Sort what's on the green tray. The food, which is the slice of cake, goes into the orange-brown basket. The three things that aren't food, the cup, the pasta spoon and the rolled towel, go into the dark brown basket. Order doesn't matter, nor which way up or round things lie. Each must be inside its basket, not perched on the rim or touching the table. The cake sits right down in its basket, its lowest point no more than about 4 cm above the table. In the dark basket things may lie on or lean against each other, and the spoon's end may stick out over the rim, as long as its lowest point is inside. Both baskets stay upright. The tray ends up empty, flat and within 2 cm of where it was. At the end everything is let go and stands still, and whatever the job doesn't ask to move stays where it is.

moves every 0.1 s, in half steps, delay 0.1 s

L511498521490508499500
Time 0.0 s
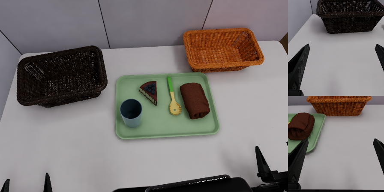C563 R588630275488501599599505512093 L423628256486500599599503514092

L520498541482516501500
L523504559470520502500
L527510567464524502500
L535510566462524502500
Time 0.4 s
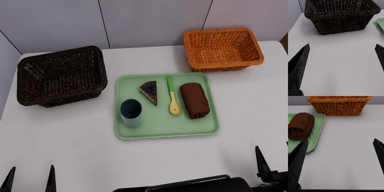C563 R588630275488501599599505512093 L427625263497508600600504503092

L537510562462524504500
L557506557464530504500
L557506553464524504500
L546508534476520503500
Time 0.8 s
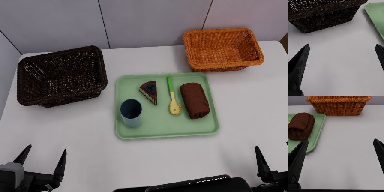C563 R588630275488501599599505512093 L435625274513530595599504486092

L547506528480512505500
L555504529478510507500
L574498534478520507500
L574504534478516507500
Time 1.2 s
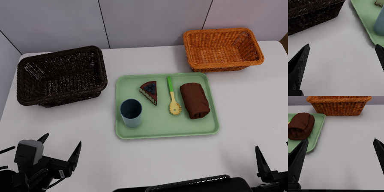C563 R588630275488501599599505512093 L445624280520542588597503476092

L572506532478512507500
L577506530478512509500
L574506532480510509500
L576506532480510509500
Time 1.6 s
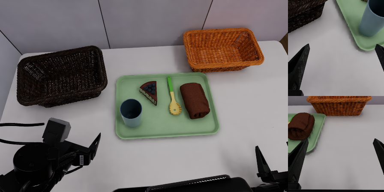C563 R588630275488501599599505512093 L458623286525554580595502469092

L574508532480510509500
L572508534482510509500
L565510531482508507500
L555512527484506507500
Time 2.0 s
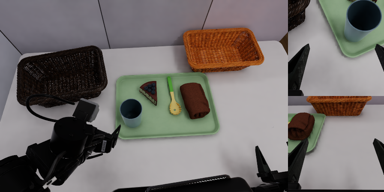C563 R588630275488501599599505512093 L471623292527564572593502463092

L543510522488506507500
L525510513494504504500
L519508511494502504500
L520506509494502504500
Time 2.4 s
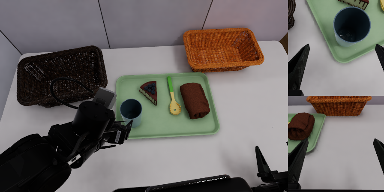C563 R588630275488501599599505512093 L478624295527570566592502461092

L523504511496504502500
L520508509494502502500
L516508509494502504500
L516506509496502504500
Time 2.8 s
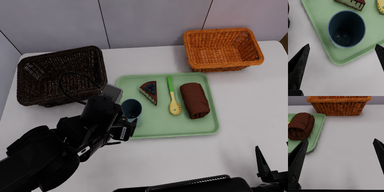C563 R588630275488501599599505512093 L481624297528572564591501460092

L516506509
L514506507496502502500
L508506504
L502506504
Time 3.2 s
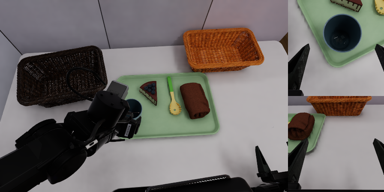C563 R588630275488501599599505512093 L484624298528573562591501459092

L500504502
hold
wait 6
L505518510
L511534519
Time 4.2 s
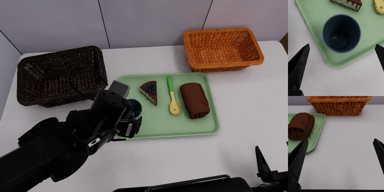C563 R588630275488501599599505512093 L485625298528574562591500458092

L511550523
L509554522
L505542516
L503534514
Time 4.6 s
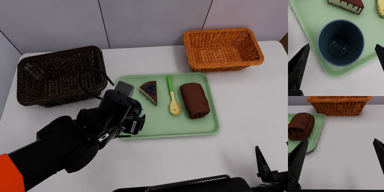C563 R588630275488501599599505512093 L487632302528574562591500458092

L503528512
L501524510
L502524508
L500514504
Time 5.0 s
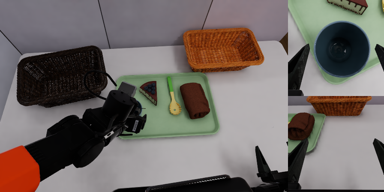C563 R588630275488501599599505512093 L488637305528574561591500458092

L500512504
L500512506
L502516508
L502518508
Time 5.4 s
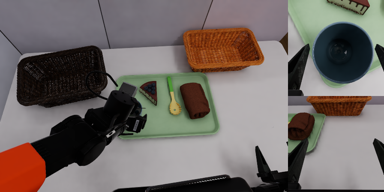C563 R588630275488501599599505512093 L488639306528574562591500458092

L500514504
L500508502
hold
hold
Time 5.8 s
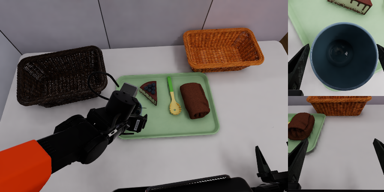C563 R588630275488501599599505512093 L488641306528574561591501458092

hold
L500500502502500500460
L498500500500500502460
L498500498500500502460
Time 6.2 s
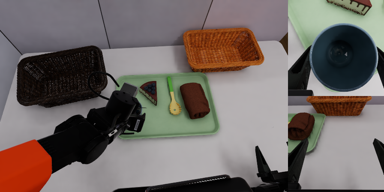C563 R588630275488501599599505512093 L489641306528574562591501458074

L498502498500500500460
L500502498500502500460
L500500500500500502460
hold
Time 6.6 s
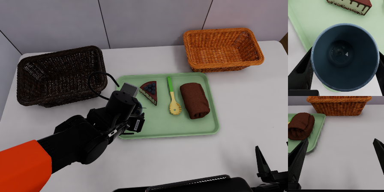C563 R588630275488501599599505512093 L489641306528574562591501458070

hold
hold
hold
L498482500
L498464500
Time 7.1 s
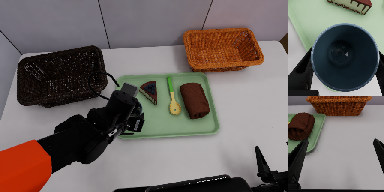C563 R588630275488501599599505512093 L488641306527574561591501458070

L492438510
L487418519506500496490
L470408531506500496490
L458406538506498496490
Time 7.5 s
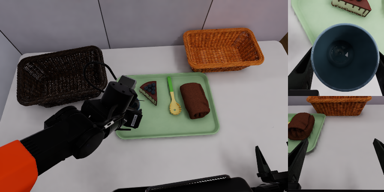C563 R588630275488501599599505512093 L486632307526576560590503457070

L443408549506496498490
L437412555506498498490
L437432555506496498490
L441452553504496498490
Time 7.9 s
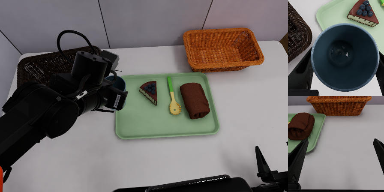C563 R588630275488501599599505512093 L475616315526575561590504457070

L448464545
L445472549
L443478553504498500490
L441482553
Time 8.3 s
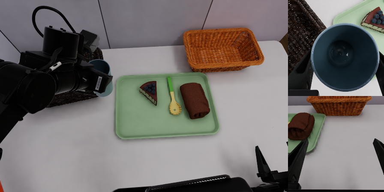C563 R588630275488501599599505512093 L465609324526574562590504457070

L445492549
L450500546
L456504538
L464502532
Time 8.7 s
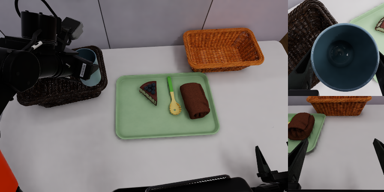C563 R588630275488501599599505512093 L455609332526574562590505457070

L481500519
L485502515
L487504513
L483504515
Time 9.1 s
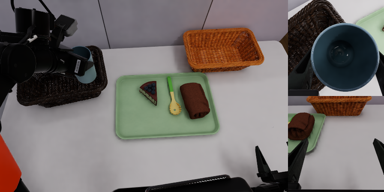C563 R588630275488501599599505512093 L451610336525575562590504458070

L487504513
L487504511
L489502511
L487502511
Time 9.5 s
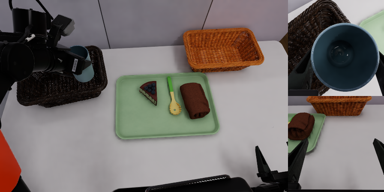C563 R588630275488501599599505512093 L449612338525575562591504458070

L492500510
L496498506
L498494504
L498494504
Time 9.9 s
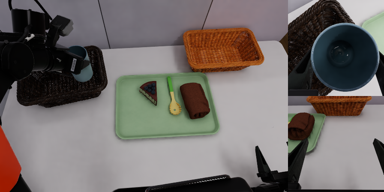C563 R588630275488501599599505512093 L448613339525575562591504458070

L500494502
L500492502
L500494502
L500496500
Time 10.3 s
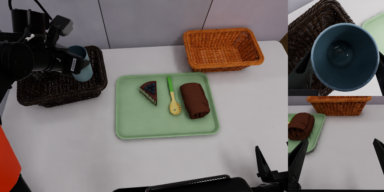C563 R588630275488501599599505512093 L447613339525574562591504458070

L500496500
L500496500
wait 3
L492522506
L485544511
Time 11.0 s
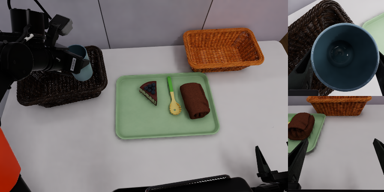C563 R588630275488501599599505512093 L447613339525573563591505458070

L486566505496500498490
L492570500
L494554496
L498540496498502498490
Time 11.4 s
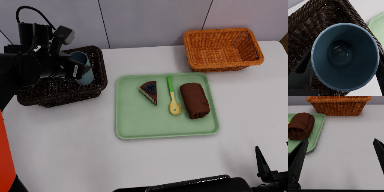C563 R588630275488501599599505512093 L445624341526574562590503458070

L500534498
L498532498
L500528496498500498490
L500516498
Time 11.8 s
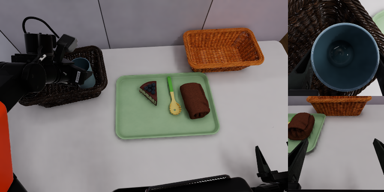C563 R588630275488501599599505512093 L445631340528574562590502457070

L498512500
L500514500
L500516500
L500516500
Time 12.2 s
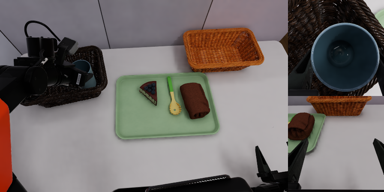C563 R588630275488501599599505512093 L445633340528573562590502457070

L500518500
L500518498
L500510498
L500504500
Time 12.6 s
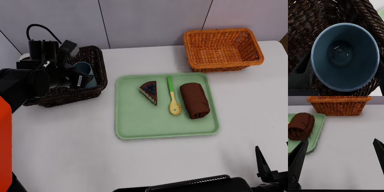C563 R588630275488501599599505512093 L445635340528573562590502457070

hold
hold
L500504500498500500524
L500502500498500500524
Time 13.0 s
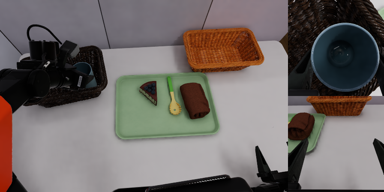C563 R588630275488501599599505512093 L445636340528574562590502457072

L500502500498500500519
hold
hold
hold
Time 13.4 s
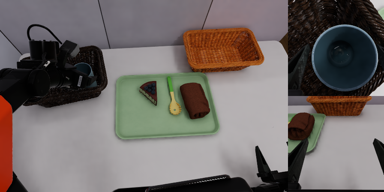C563 R588630275488501599599505512093 L445636340528574561590501457092

hold
hold
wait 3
R489500521492494498485 L500478500
R478500543484490497485 L500458500
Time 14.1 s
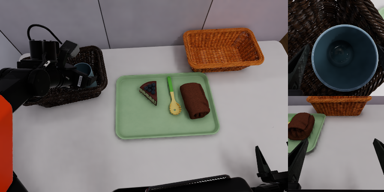C563 R588629275487500599599505513090 L445636340528574560590501457092

R467510560470486494492 L498440496
R466522570464486492500 L495434488
R473524559468490494500 L495446488
R459528554468488492500 L495456478
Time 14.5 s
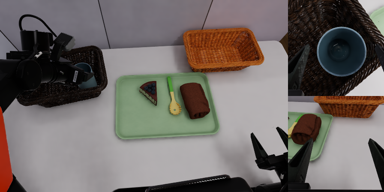C563 R583627285479511597598504520079 L445626339528575560590501457092

R443522553470486492500 L498464466
R437520555468486490500 L498464458
R435520551471490489500 L498464462
R432520545475492489500 L498470466
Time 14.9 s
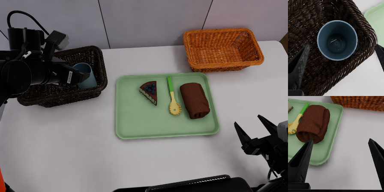C563 R573629294473527592596505527079 L444620333528574560590501457092

R426522540476492491500 L498474468
R451520528482496491500 L499484478
R451520524482496491500 L499490490
R441516527482496491500 L500496496
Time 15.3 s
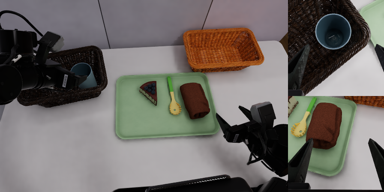C563 R562631301471540587595504530079 L444616328528574561590501457092

R428510532482494491500
R451516522486496491500
R451518522486498491500
R441516525482498493500
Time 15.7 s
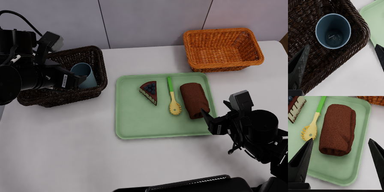C563 R552631306471548583595503532079 L444616328528574561590501457092

R426512532482496491500
R451514524488496491500
R451518522486496491500
R443518525482498491500
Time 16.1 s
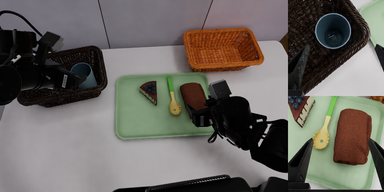C563 R541632310471556578594503533079 L444616328528574561590501457092

R426512534484496493500
R451518522488496493500
R451522522486498493500
R441520525482498491500
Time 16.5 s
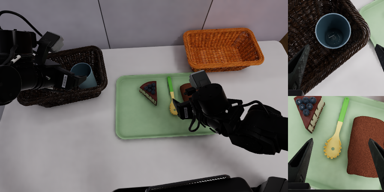C563 R531634315472564572594502534079 L444616328528574561590501457092

R424516534484496493500
R451524522488496493500
R455528522486496491500
R451526524484498491500
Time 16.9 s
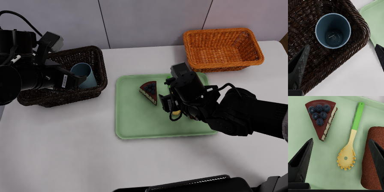C563 R521635320473570566593502536079 L444616328528574561590501457092

R444518531488498495500
R455528524486498493500
R475524513492498494500
R479520511494498496500
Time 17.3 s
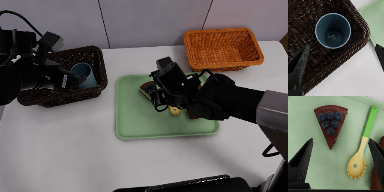C563 R512637324474576560593502537079 L444616328528574561590501457092

R481516511494500496500
R479512513494500498500
R483514511494498498500
R486514509494498498500
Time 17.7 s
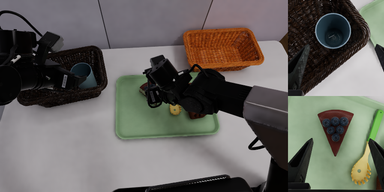C563 R509639326475578557593502537079 L444616328528574561590501457092

R488512509
R488512509496500496500
R488512509494500496500
R492510508
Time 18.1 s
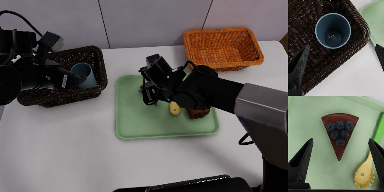C563 R507639327476580555592502538079 L444616328528574561590501457092

R498510504
R502508502
hold
hold
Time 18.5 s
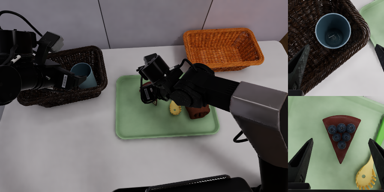C563 R506641328476581554592501538079 L444616328528574561590501457092

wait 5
R498522508
R497542516
R499538514
R499540510
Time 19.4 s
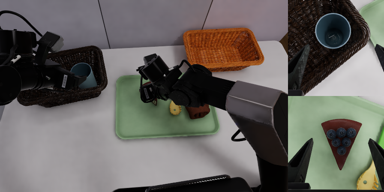C563 R505644330476580555593502538079 L444616328528574561590501457092

R494532510
R494530510
R496528508
R498518506
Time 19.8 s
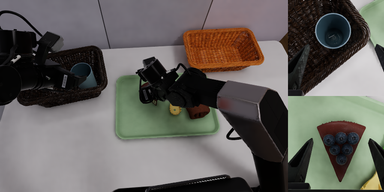C563 R505650332476580554593502538079 L444616328528574561590501457092

R498514504
R498512506
R498516506
R498518506
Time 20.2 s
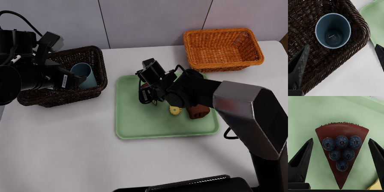C563 R504652333476580554593502538079 L444616328528574561590501457092

R498518506
R498512504
R498506502
hold
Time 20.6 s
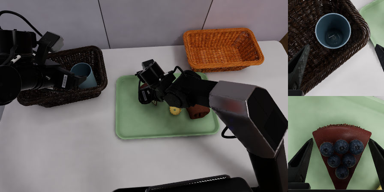C563 R504655334477581554593502537079 L444616328528574561590501457092

hold
hold
R498498500502500500494
R498498500502500500494
R500500500500500500488
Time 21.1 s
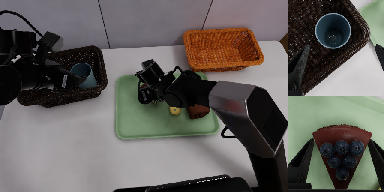C563 R504655334476581554593502537075 L444616328528574561590501457092

R500500500500500500488
R500500500500502500488
R500500500500500500488
R500500500500500500488
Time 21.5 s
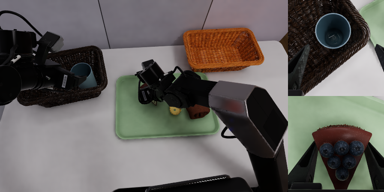C563 R504655334476580554593502537060 L444616328528574561590501457092

R500500500500500500488
R500500500500500500488
R500500500500500500488
R500500500500500500488
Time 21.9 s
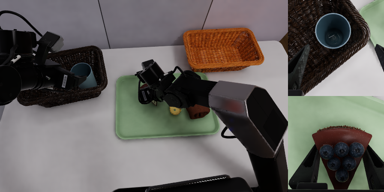C563 R504655334476580554593502537053 L444616328528574561590501457092

R500500500500500500488
R500500500500500500488
R500500500500500500494
R500500500500500500494
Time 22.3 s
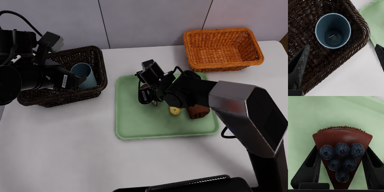C563 R504655334476580554593502537050 L444616328528574561590501457092

R500500500500500500494
R500500500500500500504
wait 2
R502478502500502500500
R504456504
R519438519504506500500
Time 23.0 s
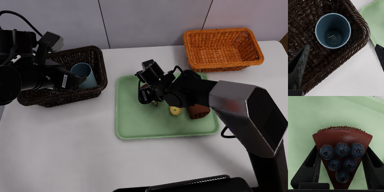C563 R504654334478582553593501537050 L444616328528574561590501457092

R532426534506508502500
R555418553506510504500
R567416563508508506500
R565430557508508504500
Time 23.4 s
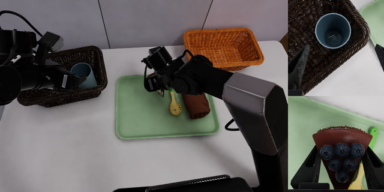C563 R512643340481581556594500533050 L444616328528574561590501457092

R558444547506506504500
R550454541506504504500
R535466530506504502500
R539470530506504502500
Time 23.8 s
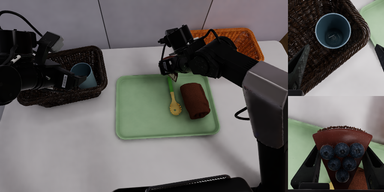C563 R523634350482579559596501529050 L444616328528574561590501457092

R546468536506504504500
R560464545506506504500
R544470532506506502500
R539478530504504502500
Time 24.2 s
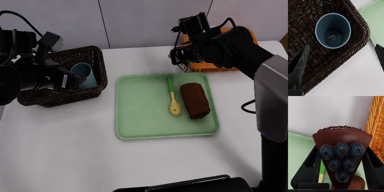C563 R532630357482577562596501526050 L444616328528574561590501457092

R544482536504502502500
R562482549506506504500
R546488534504506502500
R540496532504504502500
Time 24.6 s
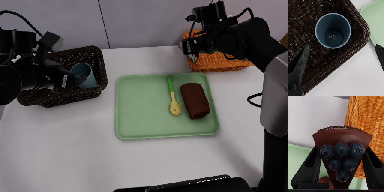C563 R542625364482574564597502524050 L444616328528574561590501457092

R540502534
R550504539502504502500
R542504534502506502500
R521504517
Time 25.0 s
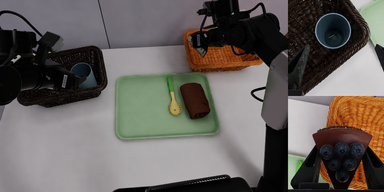C563 R550625370483573566597503522050 L444616328528574561590501457092

R513508513
R515508513
R519508513
R517506513502504500500
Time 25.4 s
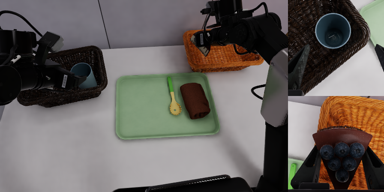C563 R553627372483574565598503522050 L444616328528574561590501457092

R511504511
R511504511
R515504511
R513506511
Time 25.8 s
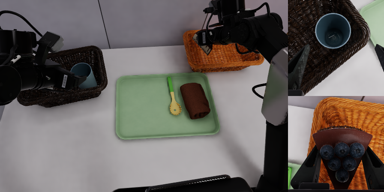C563 R556628374484573567598503521050 L444616328528574561590501457092

R508504506
R504500504
hold
hold
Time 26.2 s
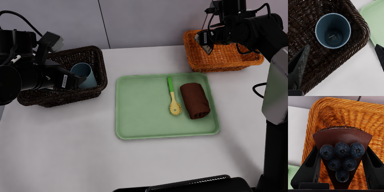C563 R557629375484573567598503520050 L444616328528574561590501457092

hold
R516516509500502502500
R529534515498504502500
R537556516496506500500
R527560513496506500500
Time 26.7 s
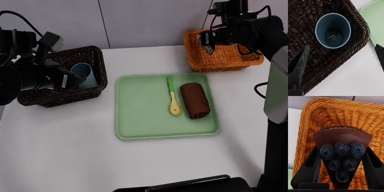C563 R561633377484573567598504519050 L444616328528574561590501457092

R516550505494504500500
R508540502
R504536502
R504532502498502500500
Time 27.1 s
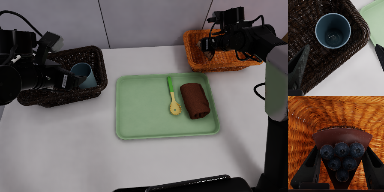C563 R564643379486575565599504516050 L444616328528574561590501457092

R502526500
R502514502
R502510500
R502510502
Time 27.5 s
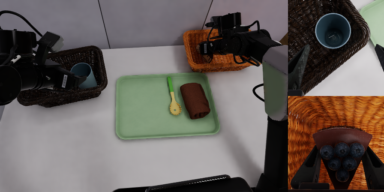C563 R564648379486576564599504516050 L444616328528574561590501457092

R500514500
R500514502
R500514500
R500510500
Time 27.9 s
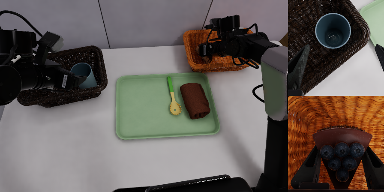C563 R564650379486575564599504516050 L444616328528574561590501457092

R500506500
hold
R500500502500502500519
R500498502500502500519
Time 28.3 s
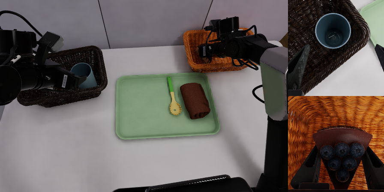C563 R564651379486575564599504516053 L444616328528574561590501457092

R500498500500500500512
hold
hold
hold
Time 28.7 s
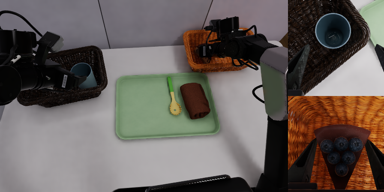C563 R564651379486575564599504516068 L444616328528574561590501457092

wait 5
R500480500 L522504499500498500460
R502460500 L544506498502496500460
R502440496 L568506495502498498460
R501432488 L578506494502498496478
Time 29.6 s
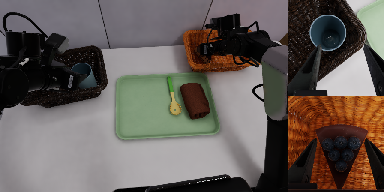C563 R564648378487577563599504516068 L448617328527574562591501459053

R501446490 L558504495502500498490
R503444484 L558510497500500498500
R505442476 L566514499500496498500
R505438472 L574518498500498498500
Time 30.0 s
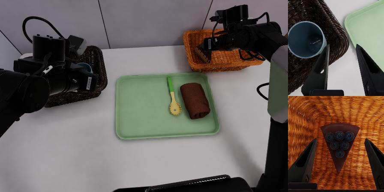C563 R565639375487577563599504516068 L460618327526573564593500462037

R505434476504500502525 L576526496500498498500
R505440476502500502525 L576528498500496496500
R505444476502500500513 L576530498
R505452480 L574534500498498498500
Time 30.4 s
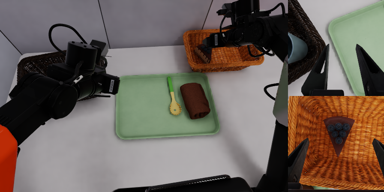C563 R566628370487577563599504516092 L473621327526572565594498466037

R505456482 L576536500498496498500
R505460484 L576536500500498498500
R503474490 L576536500500498496500
R500488496 L576536500500496496500
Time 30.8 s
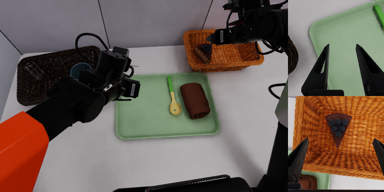C563 R567621367487577563599504516092 L487627327525571566595496469037

L574538502498496498500
L576538502498498498500
R500496500 L576540502500496498500
L574542500500496498500
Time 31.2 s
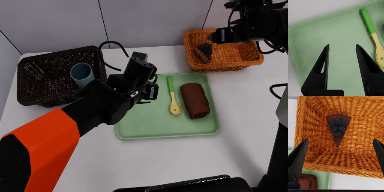C563 R567620367487576563599504516092 L500633327524571567596493473037

L572540500498498498500
L564538501498498498500
L556534501500498498500
L544530498
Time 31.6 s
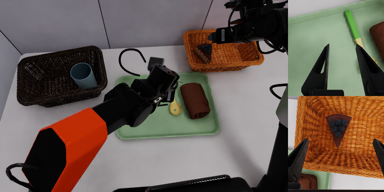C563 R567620367487576564599504516092 L512638327524570568597491476037

L526518499
L522512501498498500500
L522510501
L524512499500498498500
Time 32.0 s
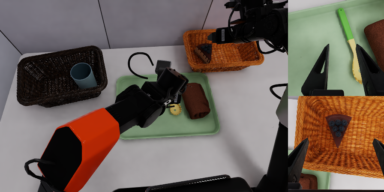C563 R567620367487576564599504516092 L518641327523570568597490477037

L520516497
L518512499
L518508501
L516510501
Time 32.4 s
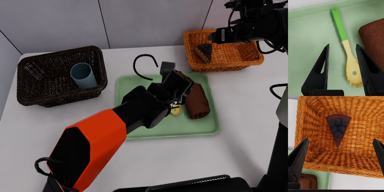C563 R567620367487576564599504516092 L521643327523570568597490478037

L516512499500498498500
L510510499
L506504498
hold
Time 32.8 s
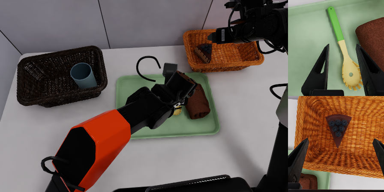C563 R567620367487576564599504516092 L523644327523570568597489478037

hold
L503512516500502500500
L504524532498504502500
L506540540496504504500
L502548540496504504500
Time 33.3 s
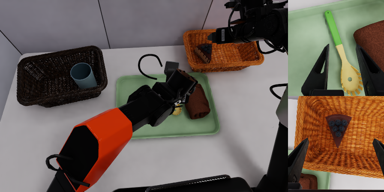C563 R567620367487576564599504516092 L524645330524570567597489476037

L501542528
L501536520
L505528516
L505524514
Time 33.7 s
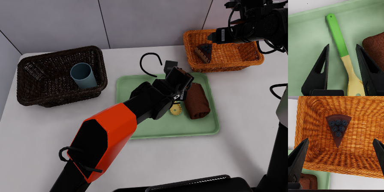C563 R567620367487576564599504516092 L525652335524571566596490475037

L503522510
L501520510
L501516510
L501516510
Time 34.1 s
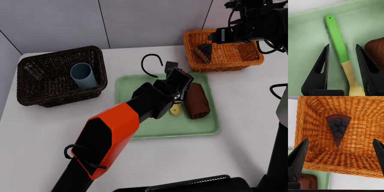C563 R567620367487576564599504516092 L526656337524571566596490475037

L501516510
L502512508
L502508506
L500502504
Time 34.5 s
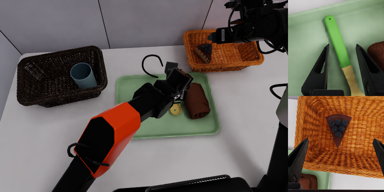C563 R567620367487576564599504516092 L526658338524571566596490475037

hold
hold
L498502502500500500464
L498502502500500502464
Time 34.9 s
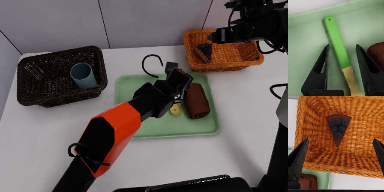C563 R567620367487576564599504516092 L526658338524571566596490475029

L500500500500500500479
L500500500500500500482
L500500500500500500482
L500500500500500500482
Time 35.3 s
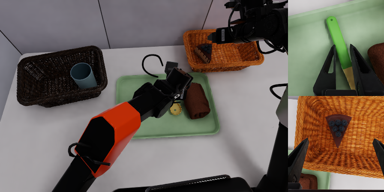C563 R567620367487576564599504516092 L526658338524571566596491475019

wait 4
L498480500498496500490
L494460500
L476444503500492498490
L458436506500486496490
L429432510500484496490
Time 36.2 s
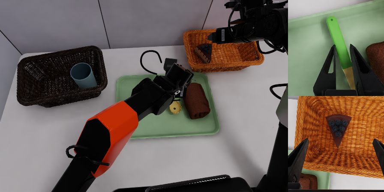C563 R567620367487576564599504516092 L523652338522573565597490479019

L413430512500486496490
L411436510500486496490
L421442508502488496490
L430452504502490496490
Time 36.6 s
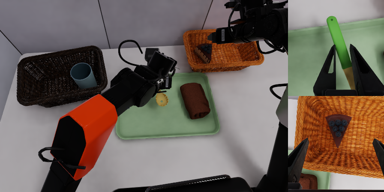C563 R567620367487576564599504516092 L508642340516573566599489488019

L458468502502494496490
L456468504500494498490
L444466505500494498490
L432464505500492498490
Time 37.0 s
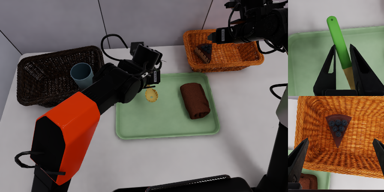C563 R567620367487576564599504516092 L498636341514573567599487493019

L452470506500494498490
L454470504500494498490
L444472503500494500490
L430466506500492500490
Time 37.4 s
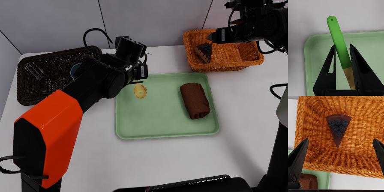C563 R567620367487576564599504516092 L487632342512573567599487497019

L450472505500494498490
L452476504500494498490
L442476505500494500490
L428472506500492500490
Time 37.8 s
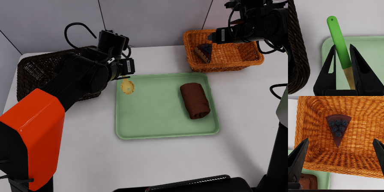C563 R567620367487576564599504516092 L477628343509574567599486502019

L452476506500494498490
L452478504500494498490
L442480505500494498490
L424478506500490500490
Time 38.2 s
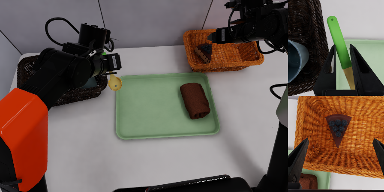C563 R567620367487576564599504516092 L466624344507574566599485505019

L450480503500492500490
L454484504500494500490
L442484507500494498490
L423484508500492498490
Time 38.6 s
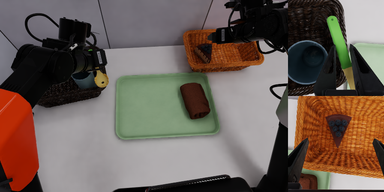C563 R567620367487576564599504516092 L455622345504575566598485510019

L448486507500494500490
L450488505500494500490
L441492509500494500490
L421494510498490500490
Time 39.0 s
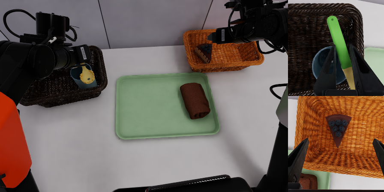C563 R567620367487576564599504516092 L444619346502575566598485514019

L448496507500492500490
L451502510500492500490
L441504511498492500490
L423508514496488500490
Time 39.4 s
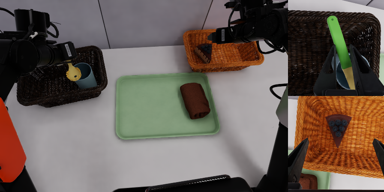C563 R567620367487576564599504516092 L433618348499575566597485519019

L447508509498492500490
L455516512498492502490
L455520514496492502490
L451522516496490502490
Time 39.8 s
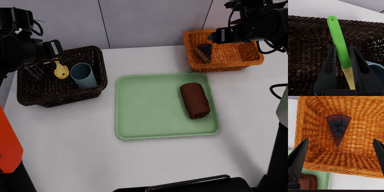C563 R567620367487576564599504516092 L422620350495576564596485526019

L455522514496492502490
L478516507
L484516507498496502490
L486516507498494502490
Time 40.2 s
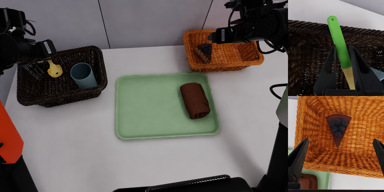C563 R567620367487576564599504516092 L415623352491578563594487530019

L486516509498494502490
L488516507
L490514507498496502490
L490512507
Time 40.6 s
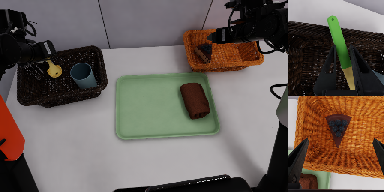C563 R567620367487576564599504516092 L413625353488578561594488533019

L490514507498496500490
L490514505
L494508504
L496504502
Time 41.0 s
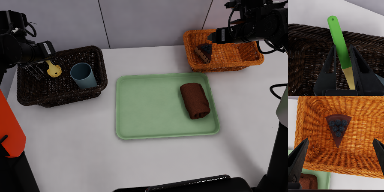C563 R567620367487576564599504516092 L411628354487579560593489535019

hold
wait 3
L501488478498484504490
L502478454496470506490
L509482440496468506490
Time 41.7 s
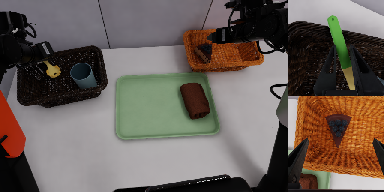C563 R567620367487576564599504516092 L409628352480579557589491544019

L511488438498466504490
L502518454494464504490
L495542472492464504490
L496568492492472504490
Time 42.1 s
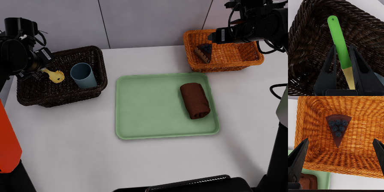C563 R567620367487576564599504516092 L408628342463580548574494567018

L502580500492484504490
L504568504496490504490
L506554502498494504490
L506542500500498504490
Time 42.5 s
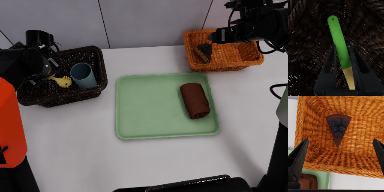C563 R567620367487576564599504516092 L407641342456580540565498576018

L508536498500498504490
L506530498
L506518500
L504516500
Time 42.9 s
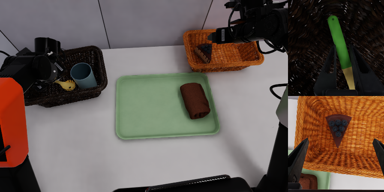C563 R567620367487576564599504516092 L408647342453579539564500577018

L504516500
L504518498
L504518498500500502490
L504518498
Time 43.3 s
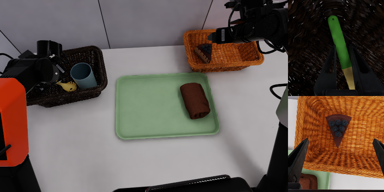C563 R567620367487576564599504516092 L408649342453579539564500577018

L504516500
L504510500
L504504500
L504502500500500500515
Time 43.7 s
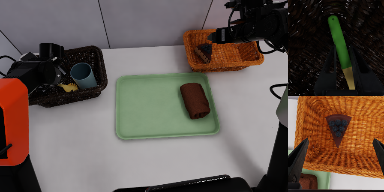C563 R567620367487576564599504516092 L408652342453579539564500577018

L504500500500500500515
L504500500500500500512
hold
hold
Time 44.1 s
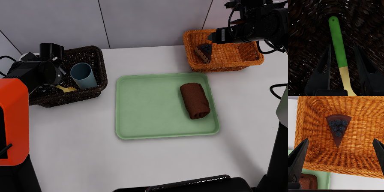C563 R567620367487576564599504516092 L408652342453579539564500577032

hold
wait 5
L500478498502502498500
L500454498504504496500
L506422498510508493500
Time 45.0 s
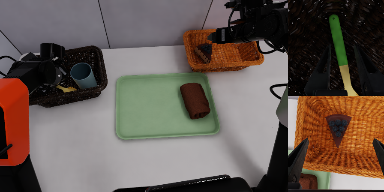C563 R567620367487576564599504516092 L409651341453579539564500577032

L512402499515510489500
L527392489519512487540
L539388482521514487540
L564400471521514489540
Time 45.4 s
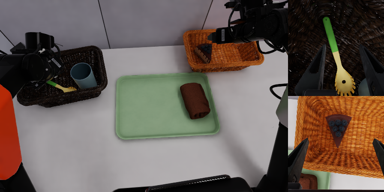C563 R567620367487576564599504516092 L413635340463580548569489571056

L586412468520516491527
L590442468516516495514
L580466472512512497500
L575480476510510499500
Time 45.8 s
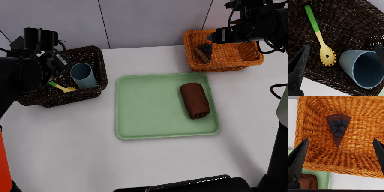C563 R567620367487576564599504516092 L428622335472575560574478563092

L549486484508508498500
L549492486506508498500
L559494483508506498500
L577496480508510498500
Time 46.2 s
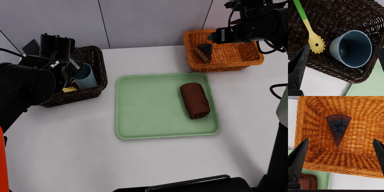C563 R567620367487576564599504516092 L439620332475573564577474559092

L553498485506508498500
L549500486506508498500
L559502485508506500500
L577504480508510500500
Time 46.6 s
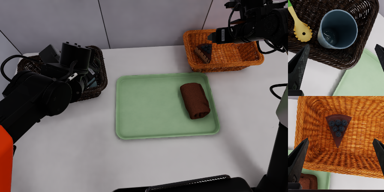C563 R567620367487576564599504516092 L450621329478570568579471554092

L553504487504508498500
L549506486504508498500
L559508487506506498500
L577512480506510500500
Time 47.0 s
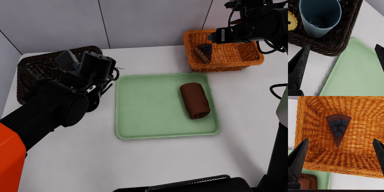C563 R567620367487576564599504516092 L461621326482567572581469550092

L553510487504508500500
L553512489504508500500
L559512487506506500500
L577516482506510498500
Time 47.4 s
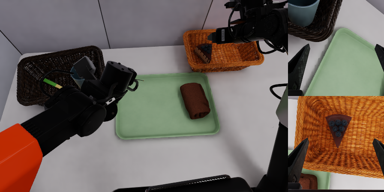C563 R567620367487576564599504516092 L472623323485564575583467545092

L553516487504508500500
L551514489504506500500
L561514487506506500500
L577518484506510500500
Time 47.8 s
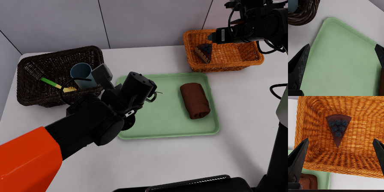C563 R567620367487576564599504516092 L483625321488561578585465540092

L553514489502506500500
L551514491504506500500
L561514487506506500500
L577518484506508498500
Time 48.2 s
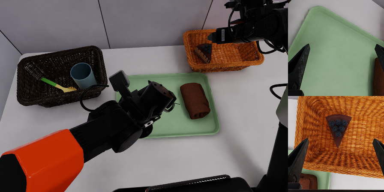C563 R567620367487576564599504516092 L494627318491558581586464535092

L555516489504508500500
L553516491504506500500
L561514487506506498500
L575518484506508498500
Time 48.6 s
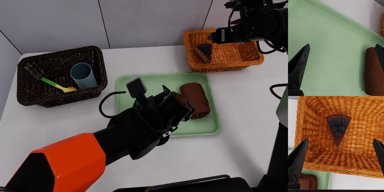C563 R567620367487576564599504516092 L505630316495555583587462531092

L553518489502506500500
L553518491504506500500
L563516487506508500500
L575520484506508500500
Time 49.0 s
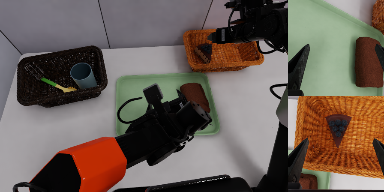C563 R567620367487576564599504516092 L516632313498552585588461526092

L553518487504506500500
L551520489504506502500
L553516489504506500500
L557516489504506500500
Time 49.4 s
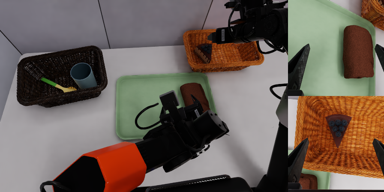C563 R567620367487576564599504516092 L527634311502549587589459521092

L549518488504506502500
L526514495
L520510497
L522506497502502500500
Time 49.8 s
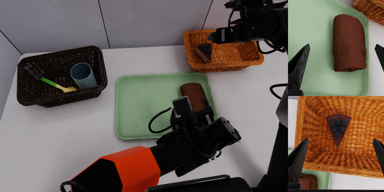C563 R567620367487576564599504516092 L535637309504548588590460517092

L524504495
L520508495502502500500
L518506497
L516506497502502500500
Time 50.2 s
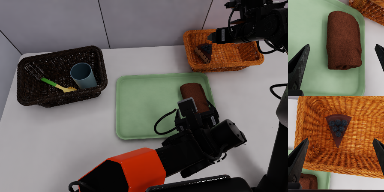C563 R567620367487576564599504516092 L539637308505546589590459516092

L516504497
L516504497502502500500
L510502499
L504502498
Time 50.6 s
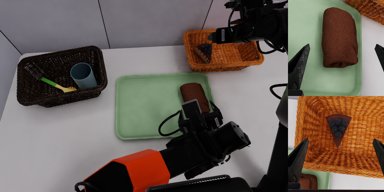C563 R567620367487576564599504516092 L541638308506545589590459515092

L502500500
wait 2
L505514516
L511530529
L512546539
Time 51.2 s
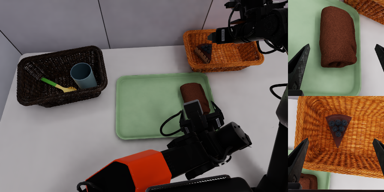C563 R567620367487576564599504516092 L543639308507544589590459514092

L508550540
L504540532
L503532524
L505526522
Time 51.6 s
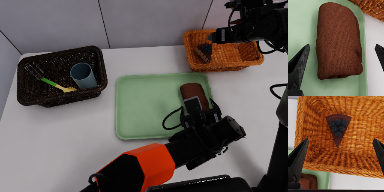C563 R567620367487576564599504516092 L545646315506545589590459514092

L503522522
L501520518
L499514512
L501510510
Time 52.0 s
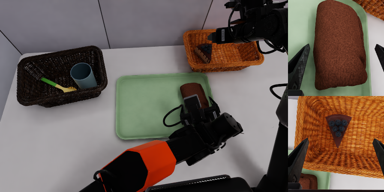C563 R567620367487576564599504516092 L546650318506545589590459514092

L501510512
L499514514
L499516514
L499512512
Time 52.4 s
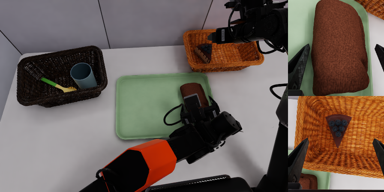C563 R567620367487576564599504516092 L546651319506545589590459514092

L500506508
L500504506
L498502504
L498502504
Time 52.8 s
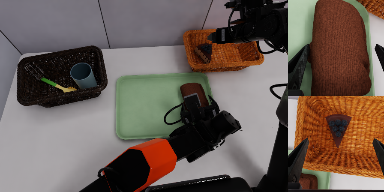C563 R567620367487576564599504516092 L547652320506544589590459514092

L498502504498500500494
L498502504498500500494
L498502504500500500488
L498500502500500500488
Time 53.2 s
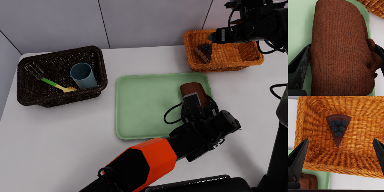C563 R567620367487576564599504516092 L547652320507545589590459514085

L498498500500500500488
L500498500500500500488
L500498500500500500488
L500498500500500500488
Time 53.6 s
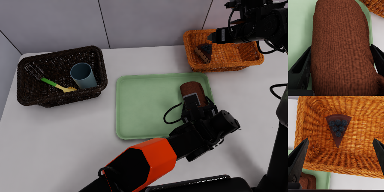C563 R567620367487576564599504516092 L547653320506545589590459514077

L500498500500500498494
L500498500500500498494
L500496500500500500494
L500498500500500500504
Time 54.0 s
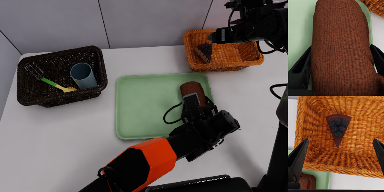C563 R567620367487576564599504516092 L546653320507545589590459514076

hold
hold
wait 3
L498478500
L496458502500502500500
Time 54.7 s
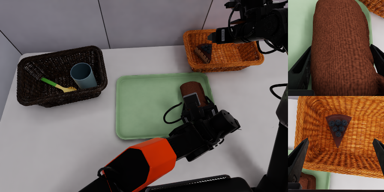C563 R567620367487576564599504516092 L546653320506546589591460514076

L474438503500506500500
L454428506500506500500
L421422510500504502500
L407418511502506500500
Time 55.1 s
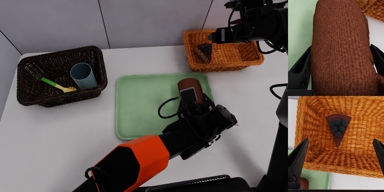C563 R567620367487576564599504516092 L541645321509547588592462511076

L409428509
L417438508500502496500
L428448506500502498500
L450462505
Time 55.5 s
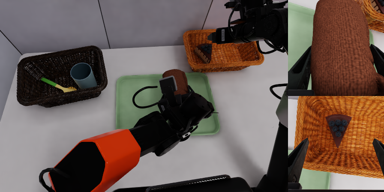C563 R567620367487576564599504516092 L525635322512547587592463508076

L452466508502502500500
L444468507
L427464508500502500500
L448466507
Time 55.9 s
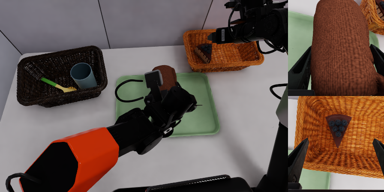C563 R567620367487576564599504516092 L515630324513548587593464506076

L450464507500500498500
L441468509500504500500
L427466510500502502500
L447472509
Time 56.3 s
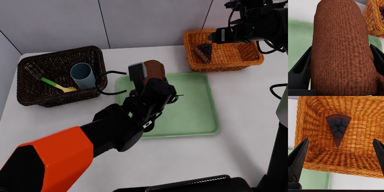C563 R567620367487576564599504516092 L504625325515549586593465504075

L452470508500502500500
L442474507
L423470512500500502500
L445474509502500500504
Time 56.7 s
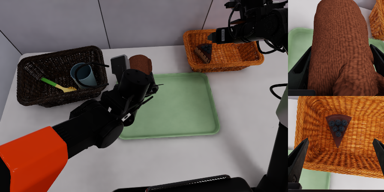C563 R567620367487576564599504516092 L494620327516549585594465502075

L448476507
L439478509498502500500
L425474512498502502500
L445478509
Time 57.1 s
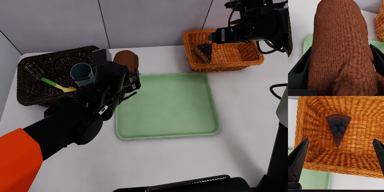C563 R567620367487576564599504516092 L483617329518551584594466501074

L448480507
L440484507500502502500
L421480510498502502500
L446484507
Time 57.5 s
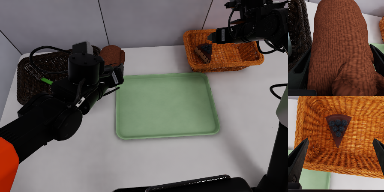C563 R567620367487576564599504516092 L472614331519551584594467499074

L445482509
L439486509500504502500
L421484512
L444484507
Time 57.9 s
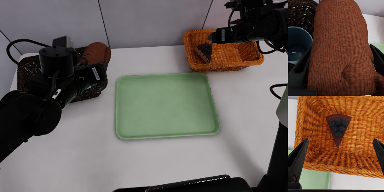C563 R567620367487576564599504516092 L460612332520552583595468497074

L446488507498500500500
L440492507
L419492512498500502500
L446496507
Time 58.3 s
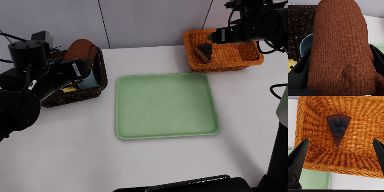C563 R567620367487576564599504516092 L449610334522553582595468496074

L445498509498500502500
L437506509496504504500
L419508512496502504500
L445508509
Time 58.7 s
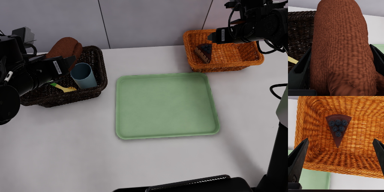C563 R567620367487576564599504516092 L437609335523554581595470493074

L450518507494502502500
L450526505492508504500
L444528507492504504500
L454526508492502502500
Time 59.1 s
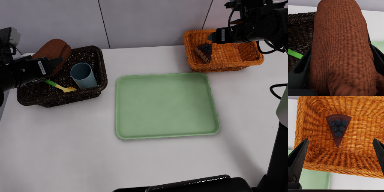C563 R567620367487576564599504516092 L427612336525557578595472491073

L474516505
L484518503496502502500
L490522501496506502500
L490524501494504502500
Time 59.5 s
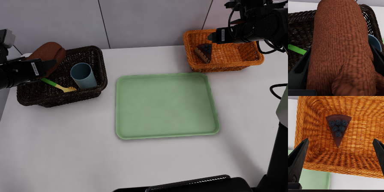C563 R567620367487576564599504516092 L422615337525560576596473490073

L490522501494502502500
L492518502
L492516502498504502500
L492516500
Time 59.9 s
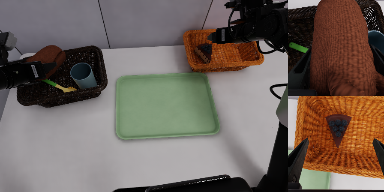C563 R567620367487576564599504516092 L420618337526562574596474488073

L492518500496502500500
L496514500
L498508500
hold
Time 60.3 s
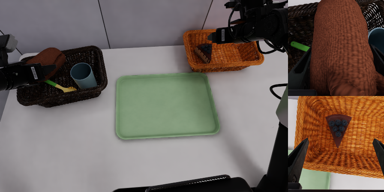C563 R567620367487576564599504516092 L419621337526563573596474488073

hold
hold
hold
hold
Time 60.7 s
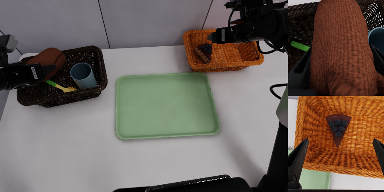C563 R567620367487576564599504516092 L419621337527564572596474488073

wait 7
L498524500496506504500
L494546500490510505500
L498566500486510505500
L500570500486510505500
L504554498490508503500
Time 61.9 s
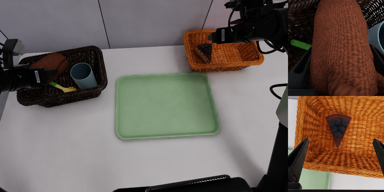C563 R567620367487576564599504516092 L418629337529568567596477482073

L506544498492506504500
L506536498494506504500
L506532498494506504500
L508528498494506502500
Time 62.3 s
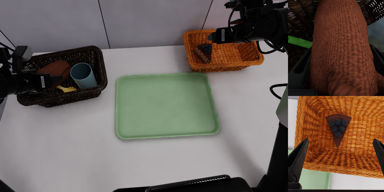C563 R567620367487576564599504516092 L419636336530572563595479479073

L506518500
L506516498
L506518498
L508518498
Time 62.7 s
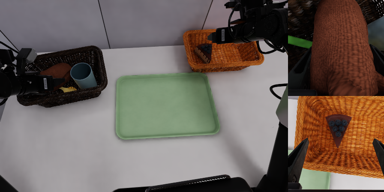C563 R567620367487576564599504516092 L419640336530573561595479478073

L508518498
L506518498
L506512498
L504506500
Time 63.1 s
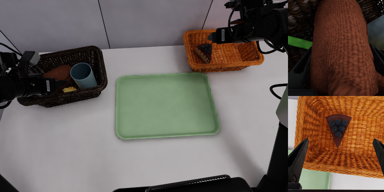C563 R567620367487576564599504516092 L420642336531573561595479477073

L504502500
L504502500500500500520
L502502500500500500520
L502502500500500500510
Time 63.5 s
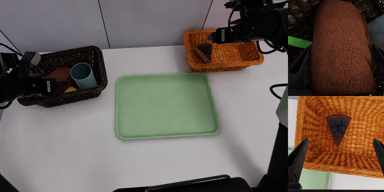C563 R567620367487576564599504516092 L420643336531573561595479477086

hold
hold
hold
hold
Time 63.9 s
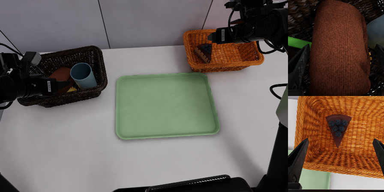C563 R567620367487576564599504516092 L420643336531573561595479477092

hold
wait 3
L496476502
L492454502
L488430493
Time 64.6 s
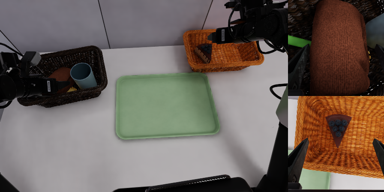C563 R567620367487576564599504516092 L420641336531574559595478477092

L489420479
L492418462
L494420452
L496430452
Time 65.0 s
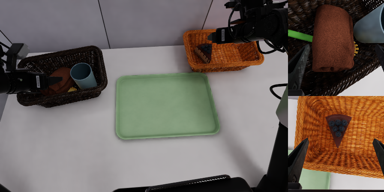C563 R567620367487576564599504516092 L419629331531574559595478477092

L496438458
L497462476
L496482492
L498496500
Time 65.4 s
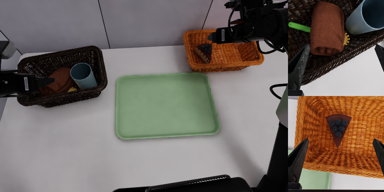C563 R567620367487576564599504516092 L419619324531574561595479477092

hold
hold
hold
hold
hold
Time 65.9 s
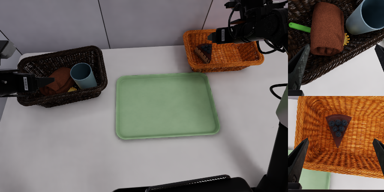C563 R567620367487576564599504516092 L419619324531573561595479477092

hold
hold
hold
hold
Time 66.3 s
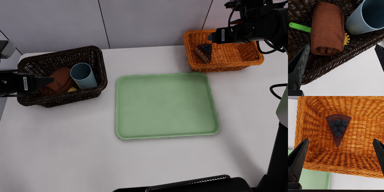C563 R567620367487576564599504516092 L419619324531573561595479477092

hold
hold
hold
hold
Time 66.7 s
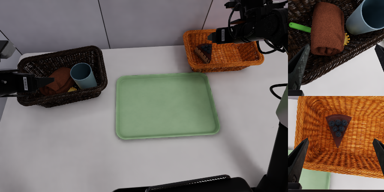C563 R567620367487576564599504516092 L419619324531573561595479477092

hold
hold
hold
hold
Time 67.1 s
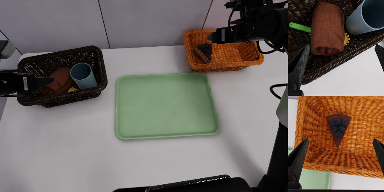C563 R567620367487576564599504516092 L419619324531573561595479477092

done
